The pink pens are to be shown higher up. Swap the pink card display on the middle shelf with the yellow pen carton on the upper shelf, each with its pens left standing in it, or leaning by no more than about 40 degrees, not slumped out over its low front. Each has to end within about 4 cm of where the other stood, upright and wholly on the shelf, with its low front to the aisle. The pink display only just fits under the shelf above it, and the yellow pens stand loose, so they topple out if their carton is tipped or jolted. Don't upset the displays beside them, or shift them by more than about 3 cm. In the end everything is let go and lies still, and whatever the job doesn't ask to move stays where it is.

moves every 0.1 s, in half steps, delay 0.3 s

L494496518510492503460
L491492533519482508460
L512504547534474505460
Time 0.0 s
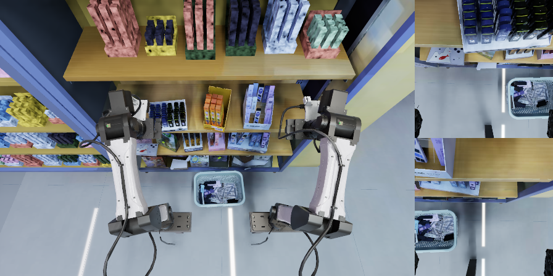C562 R578664344503588547600499496094 L439663348503587550600499497094

L533508553548470502464
L568528548556470497475
L588536550565468492492
L606554548563472488500
L610558548562472486500
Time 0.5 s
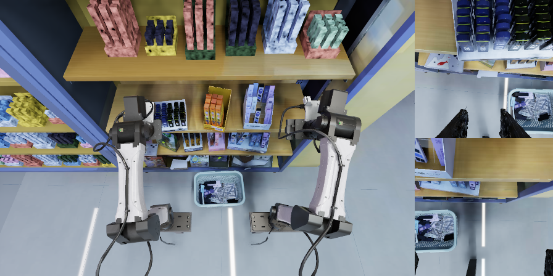C562 R578664344503588547600499496094 L445672351496581558600501505019

L614556547562474482500
L619552543562474478500
L621552539561476475500
L625556538559478473500
L629556536555478473500
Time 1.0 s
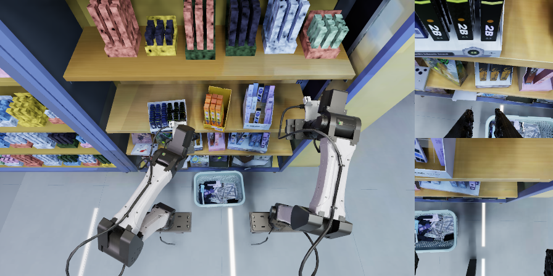C562 R578664344503588547600499496094 L470694352497568573600499505019

L635548537555480471500
L632558530550482477500
L623578519544484482500
L609588512535490493500
L607582514530494499500
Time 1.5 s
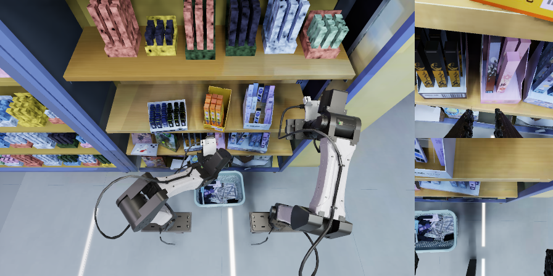C562 R578664344503588547600499496094 L497718354498552585600495505019

L590556526522500496500
L571546535513504495500
L530526541506502499500
L508516543504500502500
L493508533504496502500
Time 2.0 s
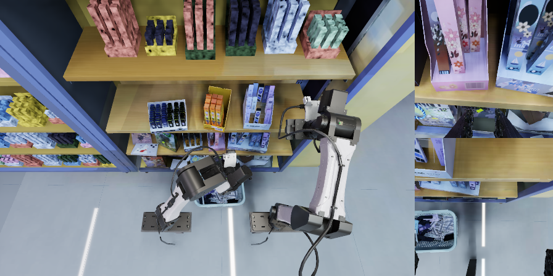C562 R578664344503588547600499496094 L518744354498543590600501502019

L492506521502496502500
L501502512
L503500508
L505500509
L505500509
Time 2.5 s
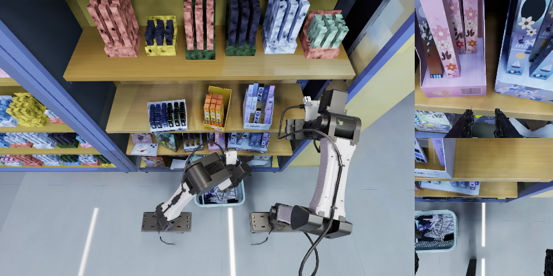C562 R578664344503588547600499496094 L517747358496543590600502503019

L505500509
L505500509
L505500509
L505502507
L504502504
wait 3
L490502503504486504500
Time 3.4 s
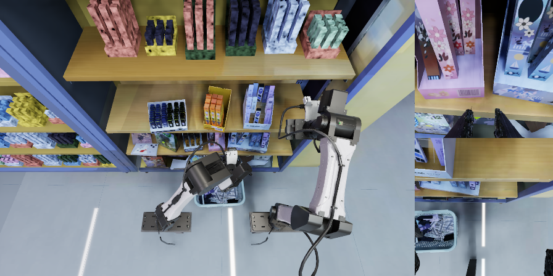C562 R578664344503588547600499496094 L518747359497543590600502503019

L478506504503476508500
L494510522504484504500
L509514533500496500500
L505522551
L502524566500504500500
L497528574
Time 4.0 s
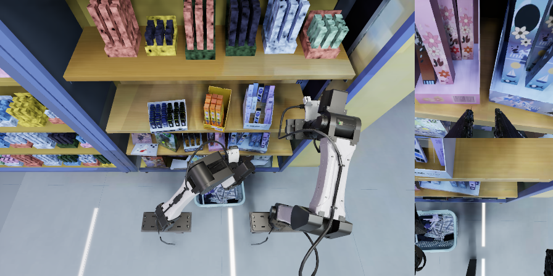C562 R578664344503588547600499496094 L520747362493541591600501508019

L495532574500506502500
L497532572498506502500
L500530570498504502500
L498524560
L498524548500502500500
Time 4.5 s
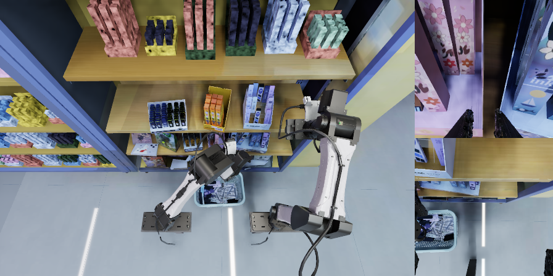C562 R578664344503588547600499496094 L517755377490541590599503510019

L495520528498500500500
L499514514
L506504503
L508498499
L510498499
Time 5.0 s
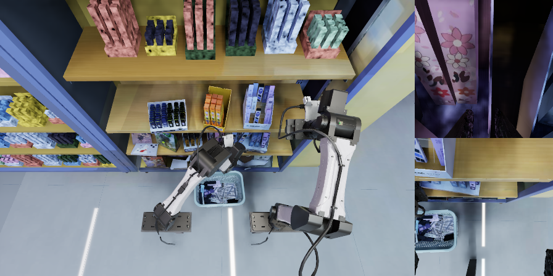C562 R578664344503588547600499496094 L515759387488542590599503512018

L510500497
L510500497
L510500499
L508500499
L508500499
L510498497
L510500499
L510500499
L510500499
L510500499
L510500499
L508500499
L506500499
L504500498
L504500498
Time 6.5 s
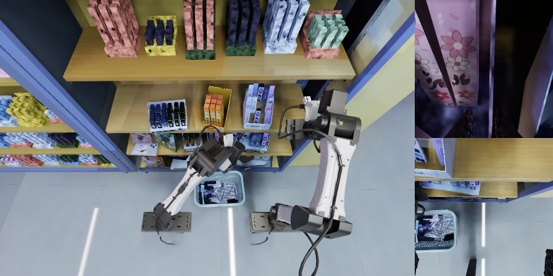C562 R578664344503588547600499496094 L515759387488542590599503512018

L504500498
hold
R500500500500500500460 L502500498498502498481
R500500500500500500460 L500500500500502498481
R500500500500500500460
R500500500500500500464 L496496498
R500500500500500500475 L496498498
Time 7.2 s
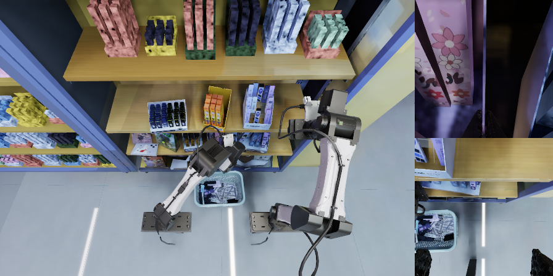C562 R578664344503588547600499496065 L516759387490542590599502510003

R500500500500500500492 L496498498
L496498498
L496498498
L496498500
L490482497506492499498
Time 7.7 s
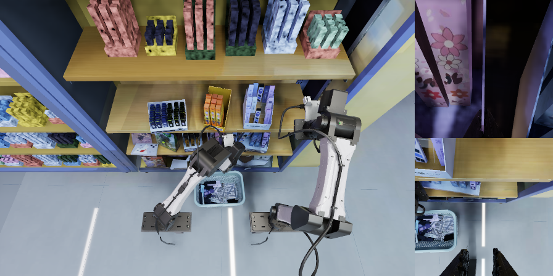C562 R578664344503588547600499496021 L516759387490543590600502510002

L485468493513486495498
L480472472510482497498
L474478451508482501498
L477480422508482503498
L479480404508484503498
L480482392508484503498
L480482388508484505498
L476482387506486505498
L472482387505486507498
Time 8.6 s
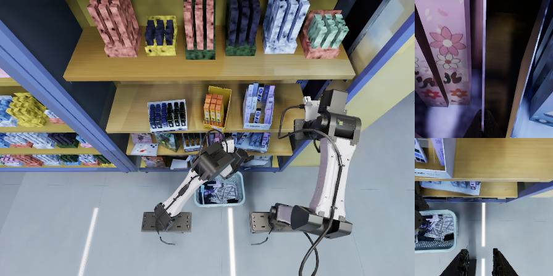C562 R578664344503588547600499496021 L516759374488542590599501513002

L474480393507488509498
L477478399509492509498
R507494513508514499500 L491470419508502503498
R514490525518528498500 L504460436506510499498
R491486535536544497500 L485424468508516497498
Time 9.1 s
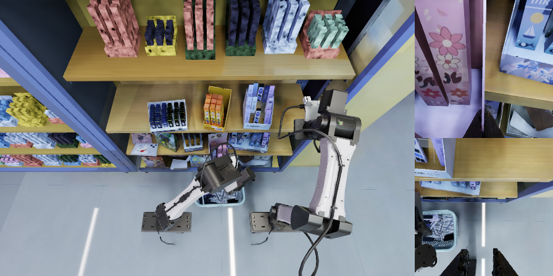C562 R578664344503588547600499496020 L520760353489543590599501511002

R464482537551556497500 L467398487511520495498
R419476529568558498500 L429380487510528503498
R395468526580562501500 L411374486507534509498
R373480522580556503500 L376398472496536524498
R365490524578552505500 L359424457485540537498
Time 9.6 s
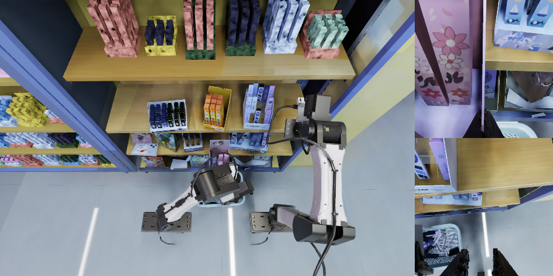C562 R568667347511581558598499482020 L515752342502547588600503496002

R357492521572544507500 L357452435470546539498
R350490518570538506500 L355478416458552542498
R352500518560528502500 L391456416462560521498
R358512513549518496500 L424436413468566503498
R403518523533510491500 L444400431489564489498
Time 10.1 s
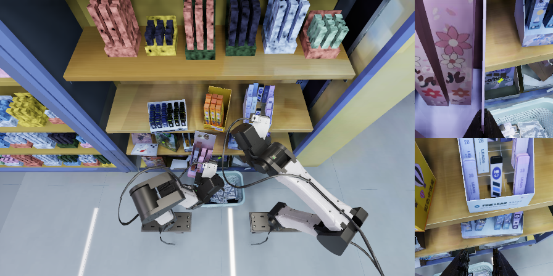C562 R530671346517556581597505476020 L490733335518556581596510472002

R439514533521504488500 L457372448504560480498
R476500540514502495500 L450374479513536485498
R494498544508500497500 L448378501523520488498
R511496533506504497500 L459418512522504496498
R520504518501506492500 L462446521518490500498
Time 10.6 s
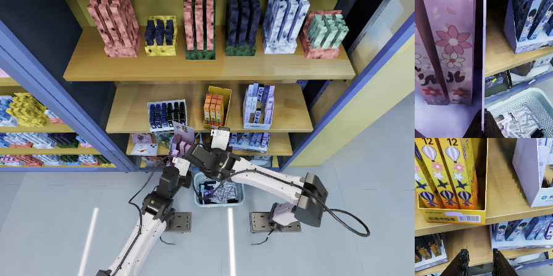C562 R508681347520545587597501478020 L471709332536552577591499458002

R516510505499504492500 L485468515514496501498
R514510503499504492500 L493472513514498503498
R514510503499504492500 L497470512514500503498
R514510503499504492500 L499468510516502503498
R514510503499504492500 L497468512516500503498
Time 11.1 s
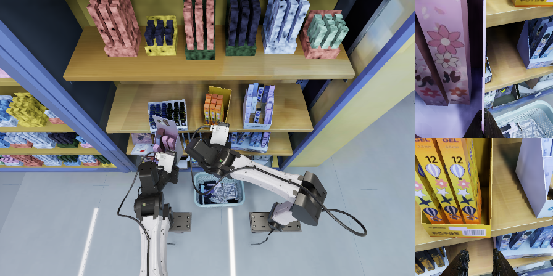C562 R508680351520543588597503477020 L461700333534548581593497463002

R514510503499502492500 L499468510516502503498
R512510501499502492500 L499468510516502503498
R508510501499502492500 L499468510516502503498
R506504501501502494500 L499468510516502503498
R506504501501502494500 L499468510516502503498
R506504501501502494500 L499468510514500503498
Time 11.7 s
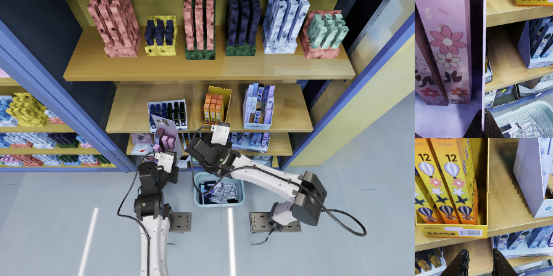C562 R509681352521543588597502476020 L461700333533548581593497464002

R506504501501502494500 L499470510514500503498
R506504501501502494500 L499474510514500501498
R506502501 L497478510512500501498
R506502501 L499480508512500501498
R506500499 L499482508510500501498
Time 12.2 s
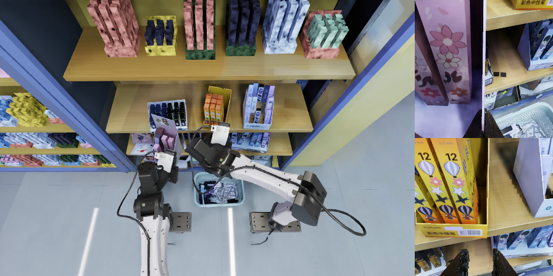C562 R509681352521543588597502476020 L461699334533547582593498463002

R506500499 L499482508510500503498
R506498499 L499482508510500503498
R506498499 L499482508510500501498
R506500499 L499482508510500501498
R506500499 L499482508510500501498
R506498499 L499482508510500501498
R506498499 L499482508510500501498
R506500499 L499482508510500501498
R506500499 L499482508510500503498
R506498499 L499484506508500503498
R506498499 L500488504506500501498
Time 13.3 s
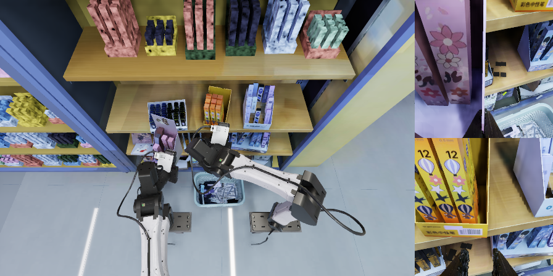C562 R509681352521543588597501476020 L461698334534546582593498463002

R506498499 L500490504
R506498499 L500490504
R506498499 L500492502
R506500501 L500492502
R504500500 L500492502
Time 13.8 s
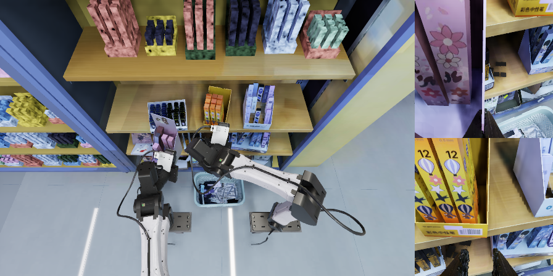C562 R509681352521543588597501476020 L460697334534544583593499463002

L500492502
L500492502
L500492502
L500492502
L500492502
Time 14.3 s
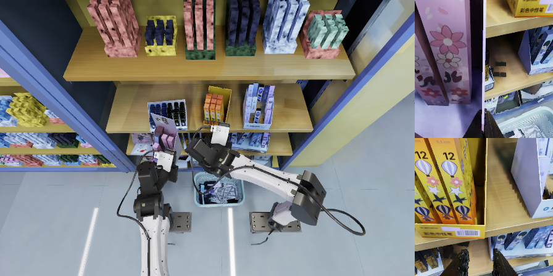C562 R509681352523542588597500475020 L461697335534544583593499463002

L500492502
L500492502
L500494502
L500494502
L500496502
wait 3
R497500506
R495498512502500502500
R491500533504496504500
R487500553505492509500
R489508573507490511500
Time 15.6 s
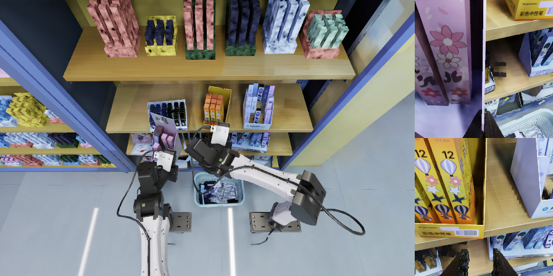C562 R509682352523542588597499475020 L460696335534543584593500463002

R488516583505488513500
R490522585503488512500
R492524586503488512500
R493520576503490512500
R494514566503492512500
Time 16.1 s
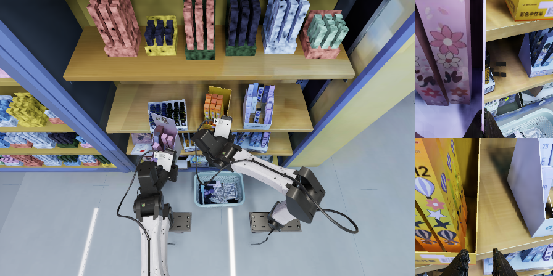C562 R515686364526541587596496473020 L460696335534543584593500463002

R488504545505494513500
R485496529505494513500
R483496514503494512500
R485500509503494512500
R483500508503494512500
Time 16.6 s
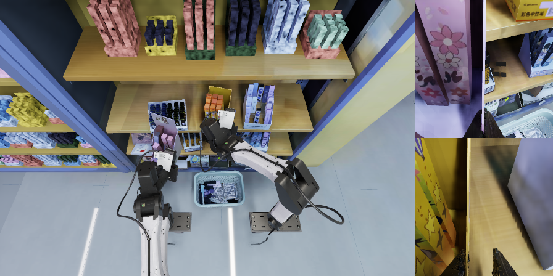C562 R519692374528542586596494471020 L460696335534543584593500463002

R483498508503494512500
R483496508503494510500
R483496508503496512500
R483496508503496512500
R483496508503496512500
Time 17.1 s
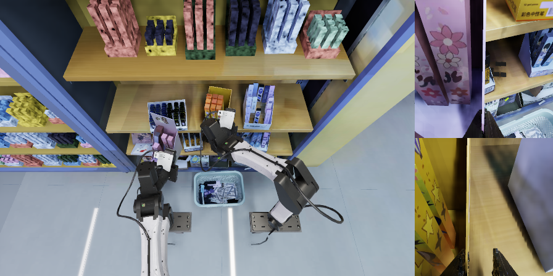C562 R519692375528542586596494472020 L460696335534543584593500463002

R483496508503494510500
R483496508503494510500
R485494509503496510500
R485496507503496510500
R485496507503496510500
R485496507503496510500
R485496507503496510500
R485494507503496510480
R485496507503496510480
R485494507503496510495
R489498505499496506500
R489498505499496506500
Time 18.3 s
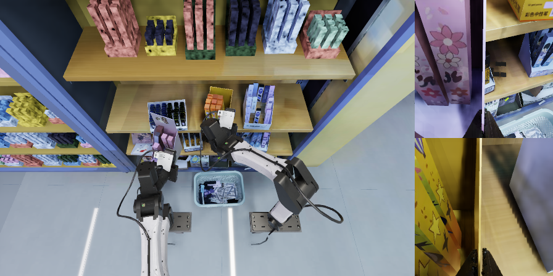C562 R518692375527542587596497471002 L460696335534543584593500463002

R489498505499496506500
R488474501503496512499
R486448499506498519499
R493434491506502517499
R501422484505506514499
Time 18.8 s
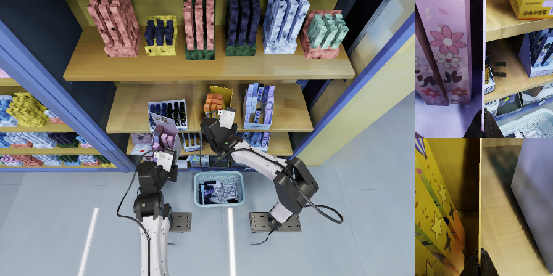C562 R518692375527542587596497471002 L460696335534543584593500463002

R504428460507508513499
R504438438509510511499
R498440413513512511499
R491444399517512512499
R488440394519512516499
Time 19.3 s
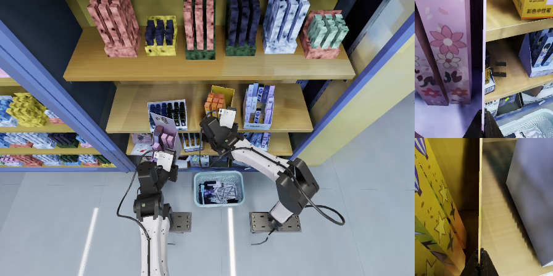C562 R519690371529546584595496469002 L460696335533543584593500463002

R491436397521514516499
R493442399521514514499
R493442403521514514499
R484446414521508514499
R475454425521502514499
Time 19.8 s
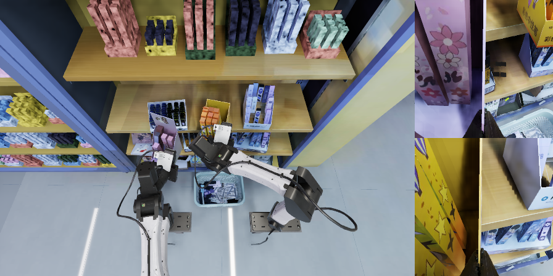C562 R512690351528547583595495470002 L460696335533543584593500463002

R454472458520492524499
R435484486519484534499
R441510513523476538499
R447532525527466539499
R463550529531460539499
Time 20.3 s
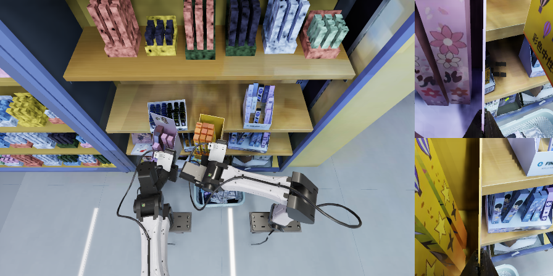C562 R504690337520547586597502476002 L460696335533543584593500463002

R466548537534460543499
R470542539540460548499
R476540538543458552499
R491560533542460546499
R507586529539460536499
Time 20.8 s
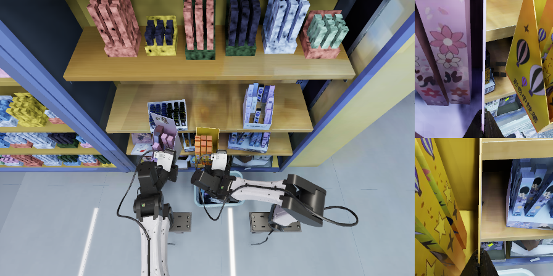C562 R506713339501544590600506495002 L460696335533543584593500463002

R530616519524464518499
R547634510514468505499
R539610518508474503499
R522580526506480503499
R499530536507486509499
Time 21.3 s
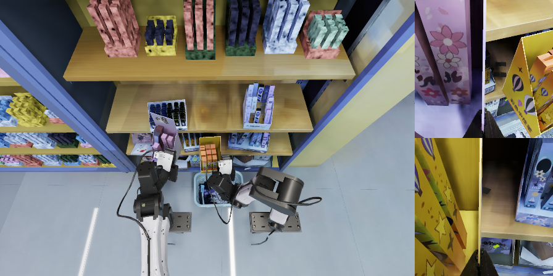C562 R511734341491541591600505508002 L460696335533543584593500463002

R465474551514492519499
R449442552521496530499
R456442544522500528499
R467450529518500524499
R472458522514500521499
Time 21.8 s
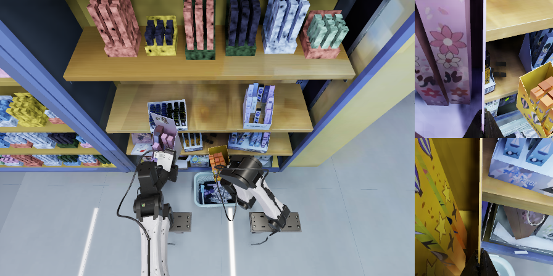C562 R523757343494552585599490513002 L460696335533543584593500463002

R472458522514498521499
R472458522516498522499
R470458521516498522499
R470458519516498522499
R470458519514498521499
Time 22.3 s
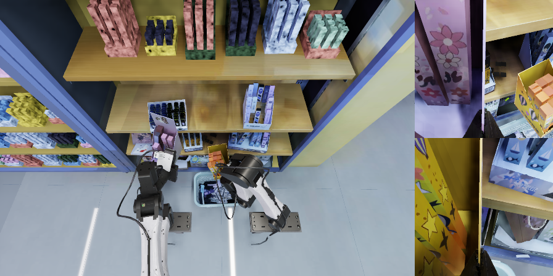C562 R523756344494551586599491512002 L460696335533543584593500463002

R470460517514498521499
R470460517514498521499
R470460517514498521499
R470460517514498521499
R470460517514498521499
R472462518514498519499
R476466516512498517499
R479470512509500515499
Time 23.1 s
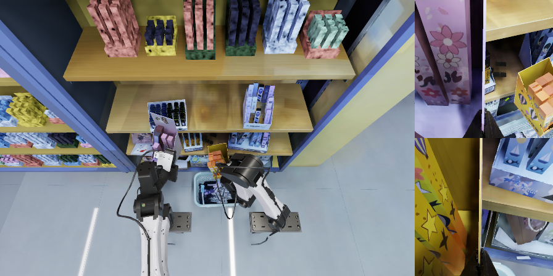C562 R523756344493550586599492512002 L460696335533543584593500463002

R483476510507500511499
R485476511507500511499
R485478509507500511499
R485478509507500511499
R485478509507500511499
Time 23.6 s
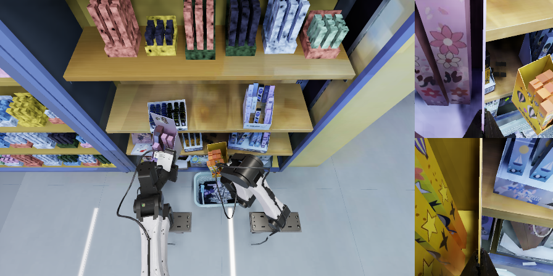C562 R521754345491547588599495512002 L460696335533543584593500463002

R485478509507500511499
R485478509507500511499
R485480509507500511499
R487482509505500509499
R491488505503500506499
R494492503
R494496503
R496496504
R496496504
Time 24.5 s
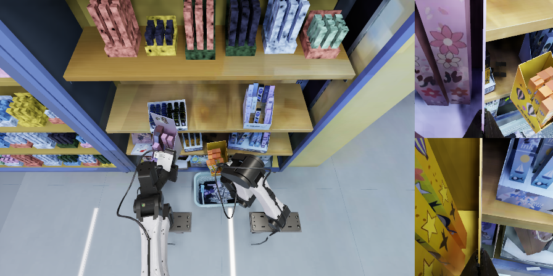C562 R520752346490545589599498512002 L460696335533543584593500463002

R494496501
R494496501
R494496501
R496496502
R496496504
R496496504
R494496501
R487496505500496502499
R483496510498494502499
R482504520494492499499
R485516529492490495499
R490524545491492491499
R491530555491492489499
R488532563491492489499
R490534565489492489499
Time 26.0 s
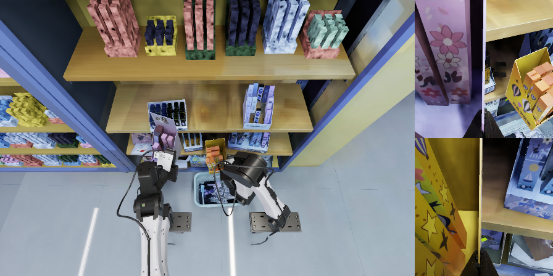C562 R518750351487545588599502514002 L460696335533543584593500463002

R492542564487494487499
R494548562485494487499
R494552562485494487499
R494552560485494487499
R494550562487494489499
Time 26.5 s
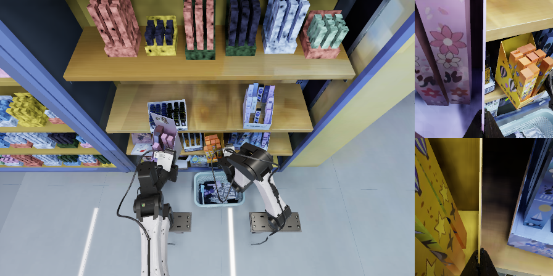C562 R515749367487543589599503513002 L460696335533543584593500463002

R494544564489494491499
R492542560493494493499
R493542554494496495499
R493542537498496498499
R493540528500496500499
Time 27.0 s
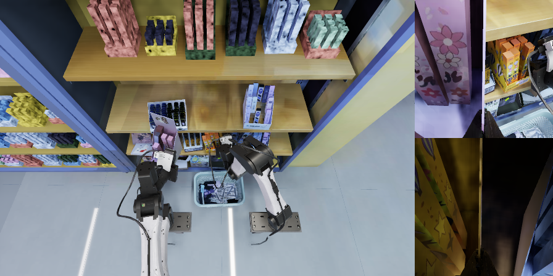C562 R514751382488543589599502512002 L460696335533543584593500463002

R497546512498498498499
R499544506498500498499
R500538504498500496499
R502534502
R502524504500498496499
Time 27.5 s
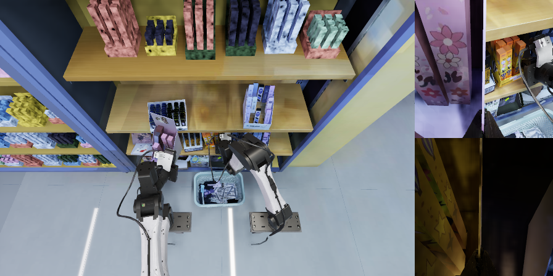C562 R514756386488544589599502512002 L460696335533543584593500463002

R506522501
R506520501499498494499
R506522501499500494499
R506522501
R506522501
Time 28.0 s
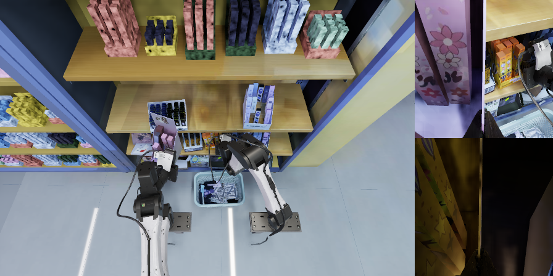C562 R514758386488544589599502512002 L460696335533543584593500463002

R506522501
R506522501
R506520501
R506518499496500496499
R506518497494500495499
R506518497494500495499
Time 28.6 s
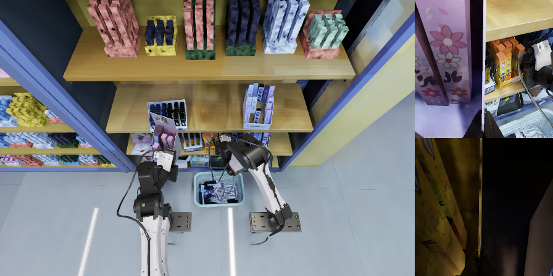C562 R514758386488543590599502512002 L460696335533543584593500463002

R506518497494500495499
R506518497494500497499
R506518497494500497499
R506518497494500497499
R506518497494500497499
R506518497494500497499
R506518497494500497518
R507518495494500497518
R505516494494500497513
R503514492494500497500
R501512492494498497500
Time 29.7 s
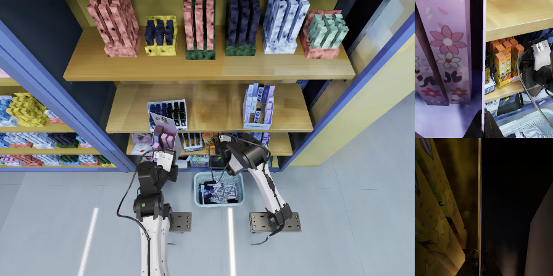C562 R514758387489542590599501512012 L460696335533543584593500463002

R501512492494498497500
R497484492504502500500
R495456493512506505500
R501444468513508507500
R511438443511510507500
R515432407508508505500 L470480515508472501498
R514422391507508507500 L441460531514446499498
R517438385498504500500 L460434539523428490498
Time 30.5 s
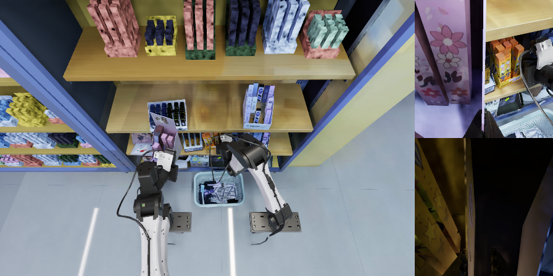C562 R516756385491540591600501509018 L460696335533543584593500463002

R521458385491500493500 L484412539532418479498
R533476405481494484500 L559408534531434473498
R548494418470488477500 L597416533525440470498
R582490419458490472500 L634442526511454485498
R609484412449490469500 L655462518502466496498
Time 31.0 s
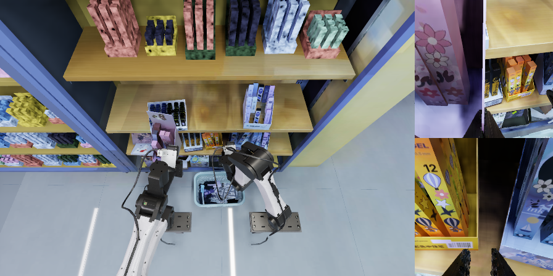C562 R518746363490541591599500511018 L466689338518537591598498481002

R622448419452492477500 L638460525504470496498
R618428422453492484500 L636456529506480497498
R611410432465492491500 L608462544506494499498
R602406437470494495500 L587476560504508504498
R582406459484496499500 L548492585503510508498
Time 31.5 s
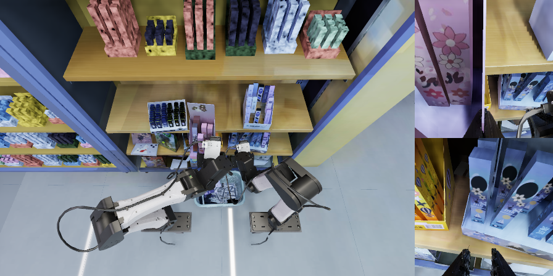C562 R538725358494549587600498508018 L507683343515540590599495486002

R564404478496498502500 L530498605505510511498
R536440485498498502500 L517504618505506513498
R519460492502498500500 L513508618503506512498
R501490490498496500500 L511508618501504510498
R499502488496498502500 L509508615501504508498
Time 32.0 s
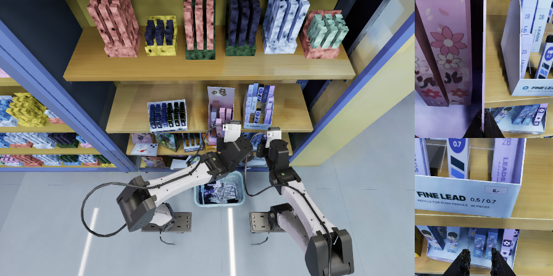C562 R560697357502543590600500498018 L519682360517539590599495484002

R495502487 L507508599503502506498
R493502487 L505510581503500506498
R493502487 L498532546501498508498
R493502487 L494550522497498508498
R493502487 L489558505497496510498
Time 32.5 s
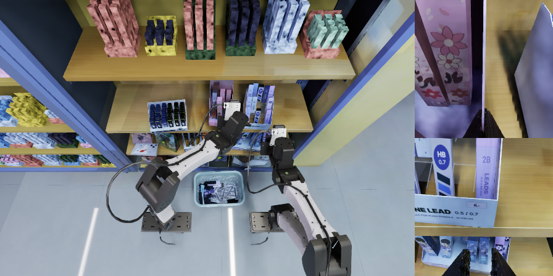C562 R561696357503543590600500497018 L520684381514540591599496486002

R493502487 L484564499495496510498
R493500489 L480568494493496513498
R493498491 L481564492491496513498
R493496491 L480544496493496511498
R493496491 L482528498495496510498
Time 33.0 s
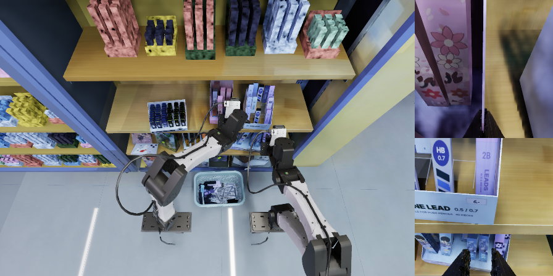C562 R561696356503544590600500497018 L520690385514540591599497486002

R493496491 L482524498495496510498
R493496491 L482524498495496510498
R493496493 L482524498495496510498
R493496493 L482524498495496510498
R494498495 L482524498495496510498
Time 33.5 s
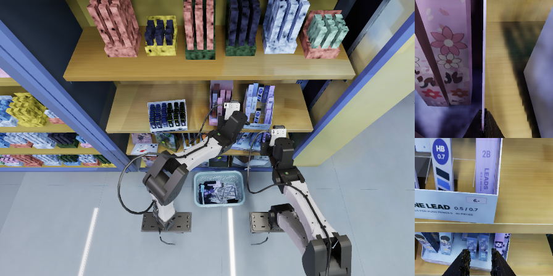C562 R561696356503545589600500497018 L520691385513541590599498487002

R494500497 L484524497495498510498
R494498497 L486524497495498510498
R494498499 L488524495495498510498
R494498499 L488524495495498510498
R494498499 L488522495495498510498
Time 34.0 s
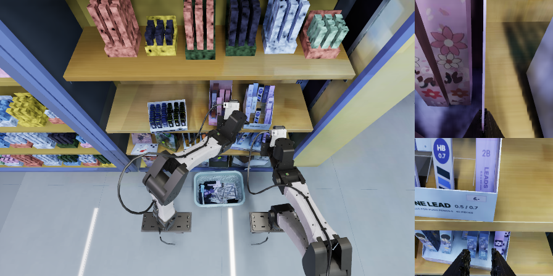C562 R561696355503545589600500497018 L519692385512541590599498487002

R494498499 L488522495495498510498
R494498499 L488522495495498510498
R494498499 L488522495495498510498
R496498500 L488522495495498510498
L490522495495498508498
L492516495497498506498
L494510497
L496508498
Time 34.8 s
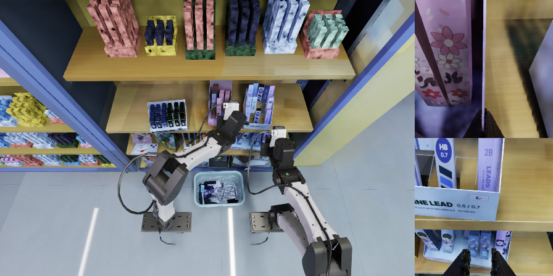C562 R560696355502545589600500498018 L518693385511543590599500488002

L496508498
L496508498
L496508498
L496508498
L496508498
L496508498
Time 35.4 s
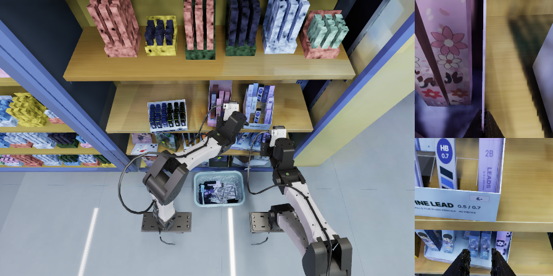C562 R560696355502545589600500498019 L518693385511543590599501488002

L498506498
L498506498
L498506498
L498506498
L498506498498500502520
L498506498498500502520
L500506498498502502514
hold
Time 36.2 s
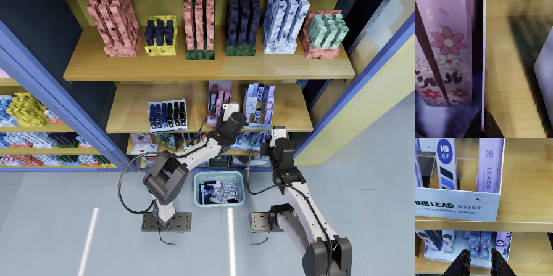C562 R560696355502545589600500498019 L518693385510542590599501488004

L504502498
L504500498
L495498491498496500500
L485494485500492500500
L476490456498490504500
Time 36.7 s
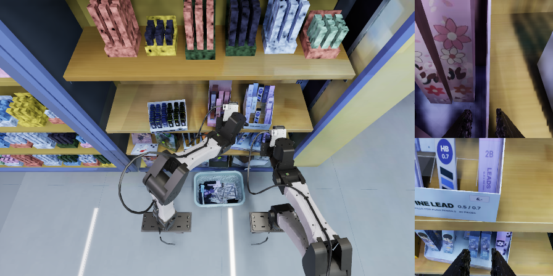C562 R560696355502545589600500498019 L517694385509543590599502489020

L470482431496488504500
L469456397498490502500
L471442375498492500500
L479432378503496494500
L488432390503498492500
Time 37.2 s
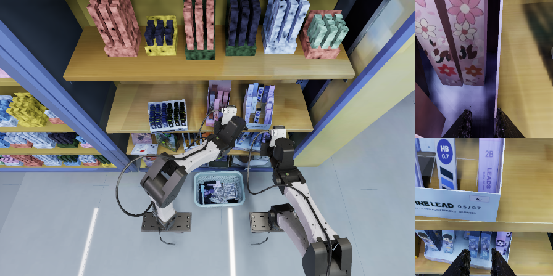C562 R560696355502545589600500498019 L513695379503544590599507493021

L497446427503502490500
L506456454503504488500
L508476479501504492500
L511486487499506494500
L509488489497504494500
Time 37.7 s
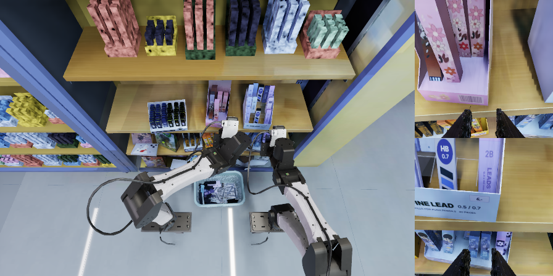C562 R560696355502545589600500498019 L513683360506541591599505491021

L509488491497504494500
L509488491497504494500
L511486491499504492500
L511486491499504492500
L511486491499504492500
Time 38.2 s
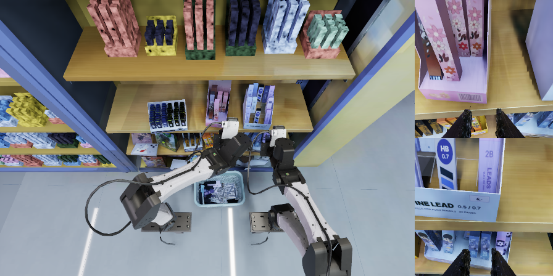C562 R560696355502545589600500498019 L513683359506542591599505491021

L511486491499504492500
L511486491499504492500
L511486491499504492500
L511486491499504492500
L509486493499504492500
L507484495501504494500
L504482498501502494500
L504484498
L504484500
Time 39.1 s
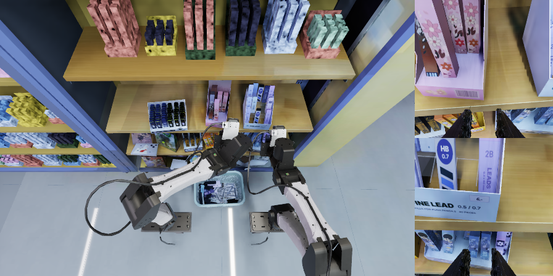C562 R560696355502545589600500498019 L514684358508543590599504489021

L504484500
L504482500
L504482500
L504482500
L504482500
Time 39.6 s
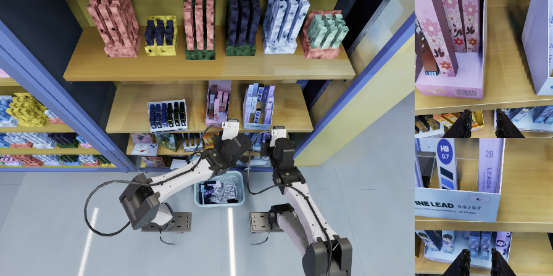C562 R560696355502545589600500498019 L514684358508543590599504489021

L504482500
L502484500
L502490500
L502496500
hold
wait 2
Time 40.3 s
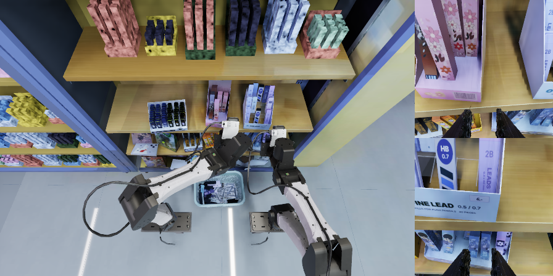C562 R560696355502545589600500498019 L514682358509542590599502489021

hold
hold
hold
hold
hold
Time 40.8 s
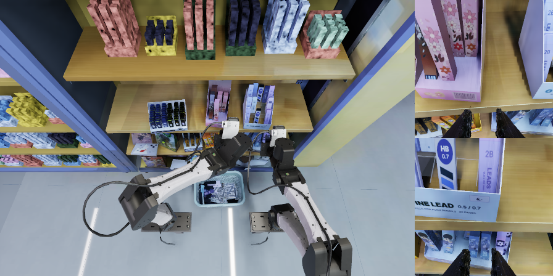C562 R560696355502545589600500498019 L514682358509542590599502489021

done
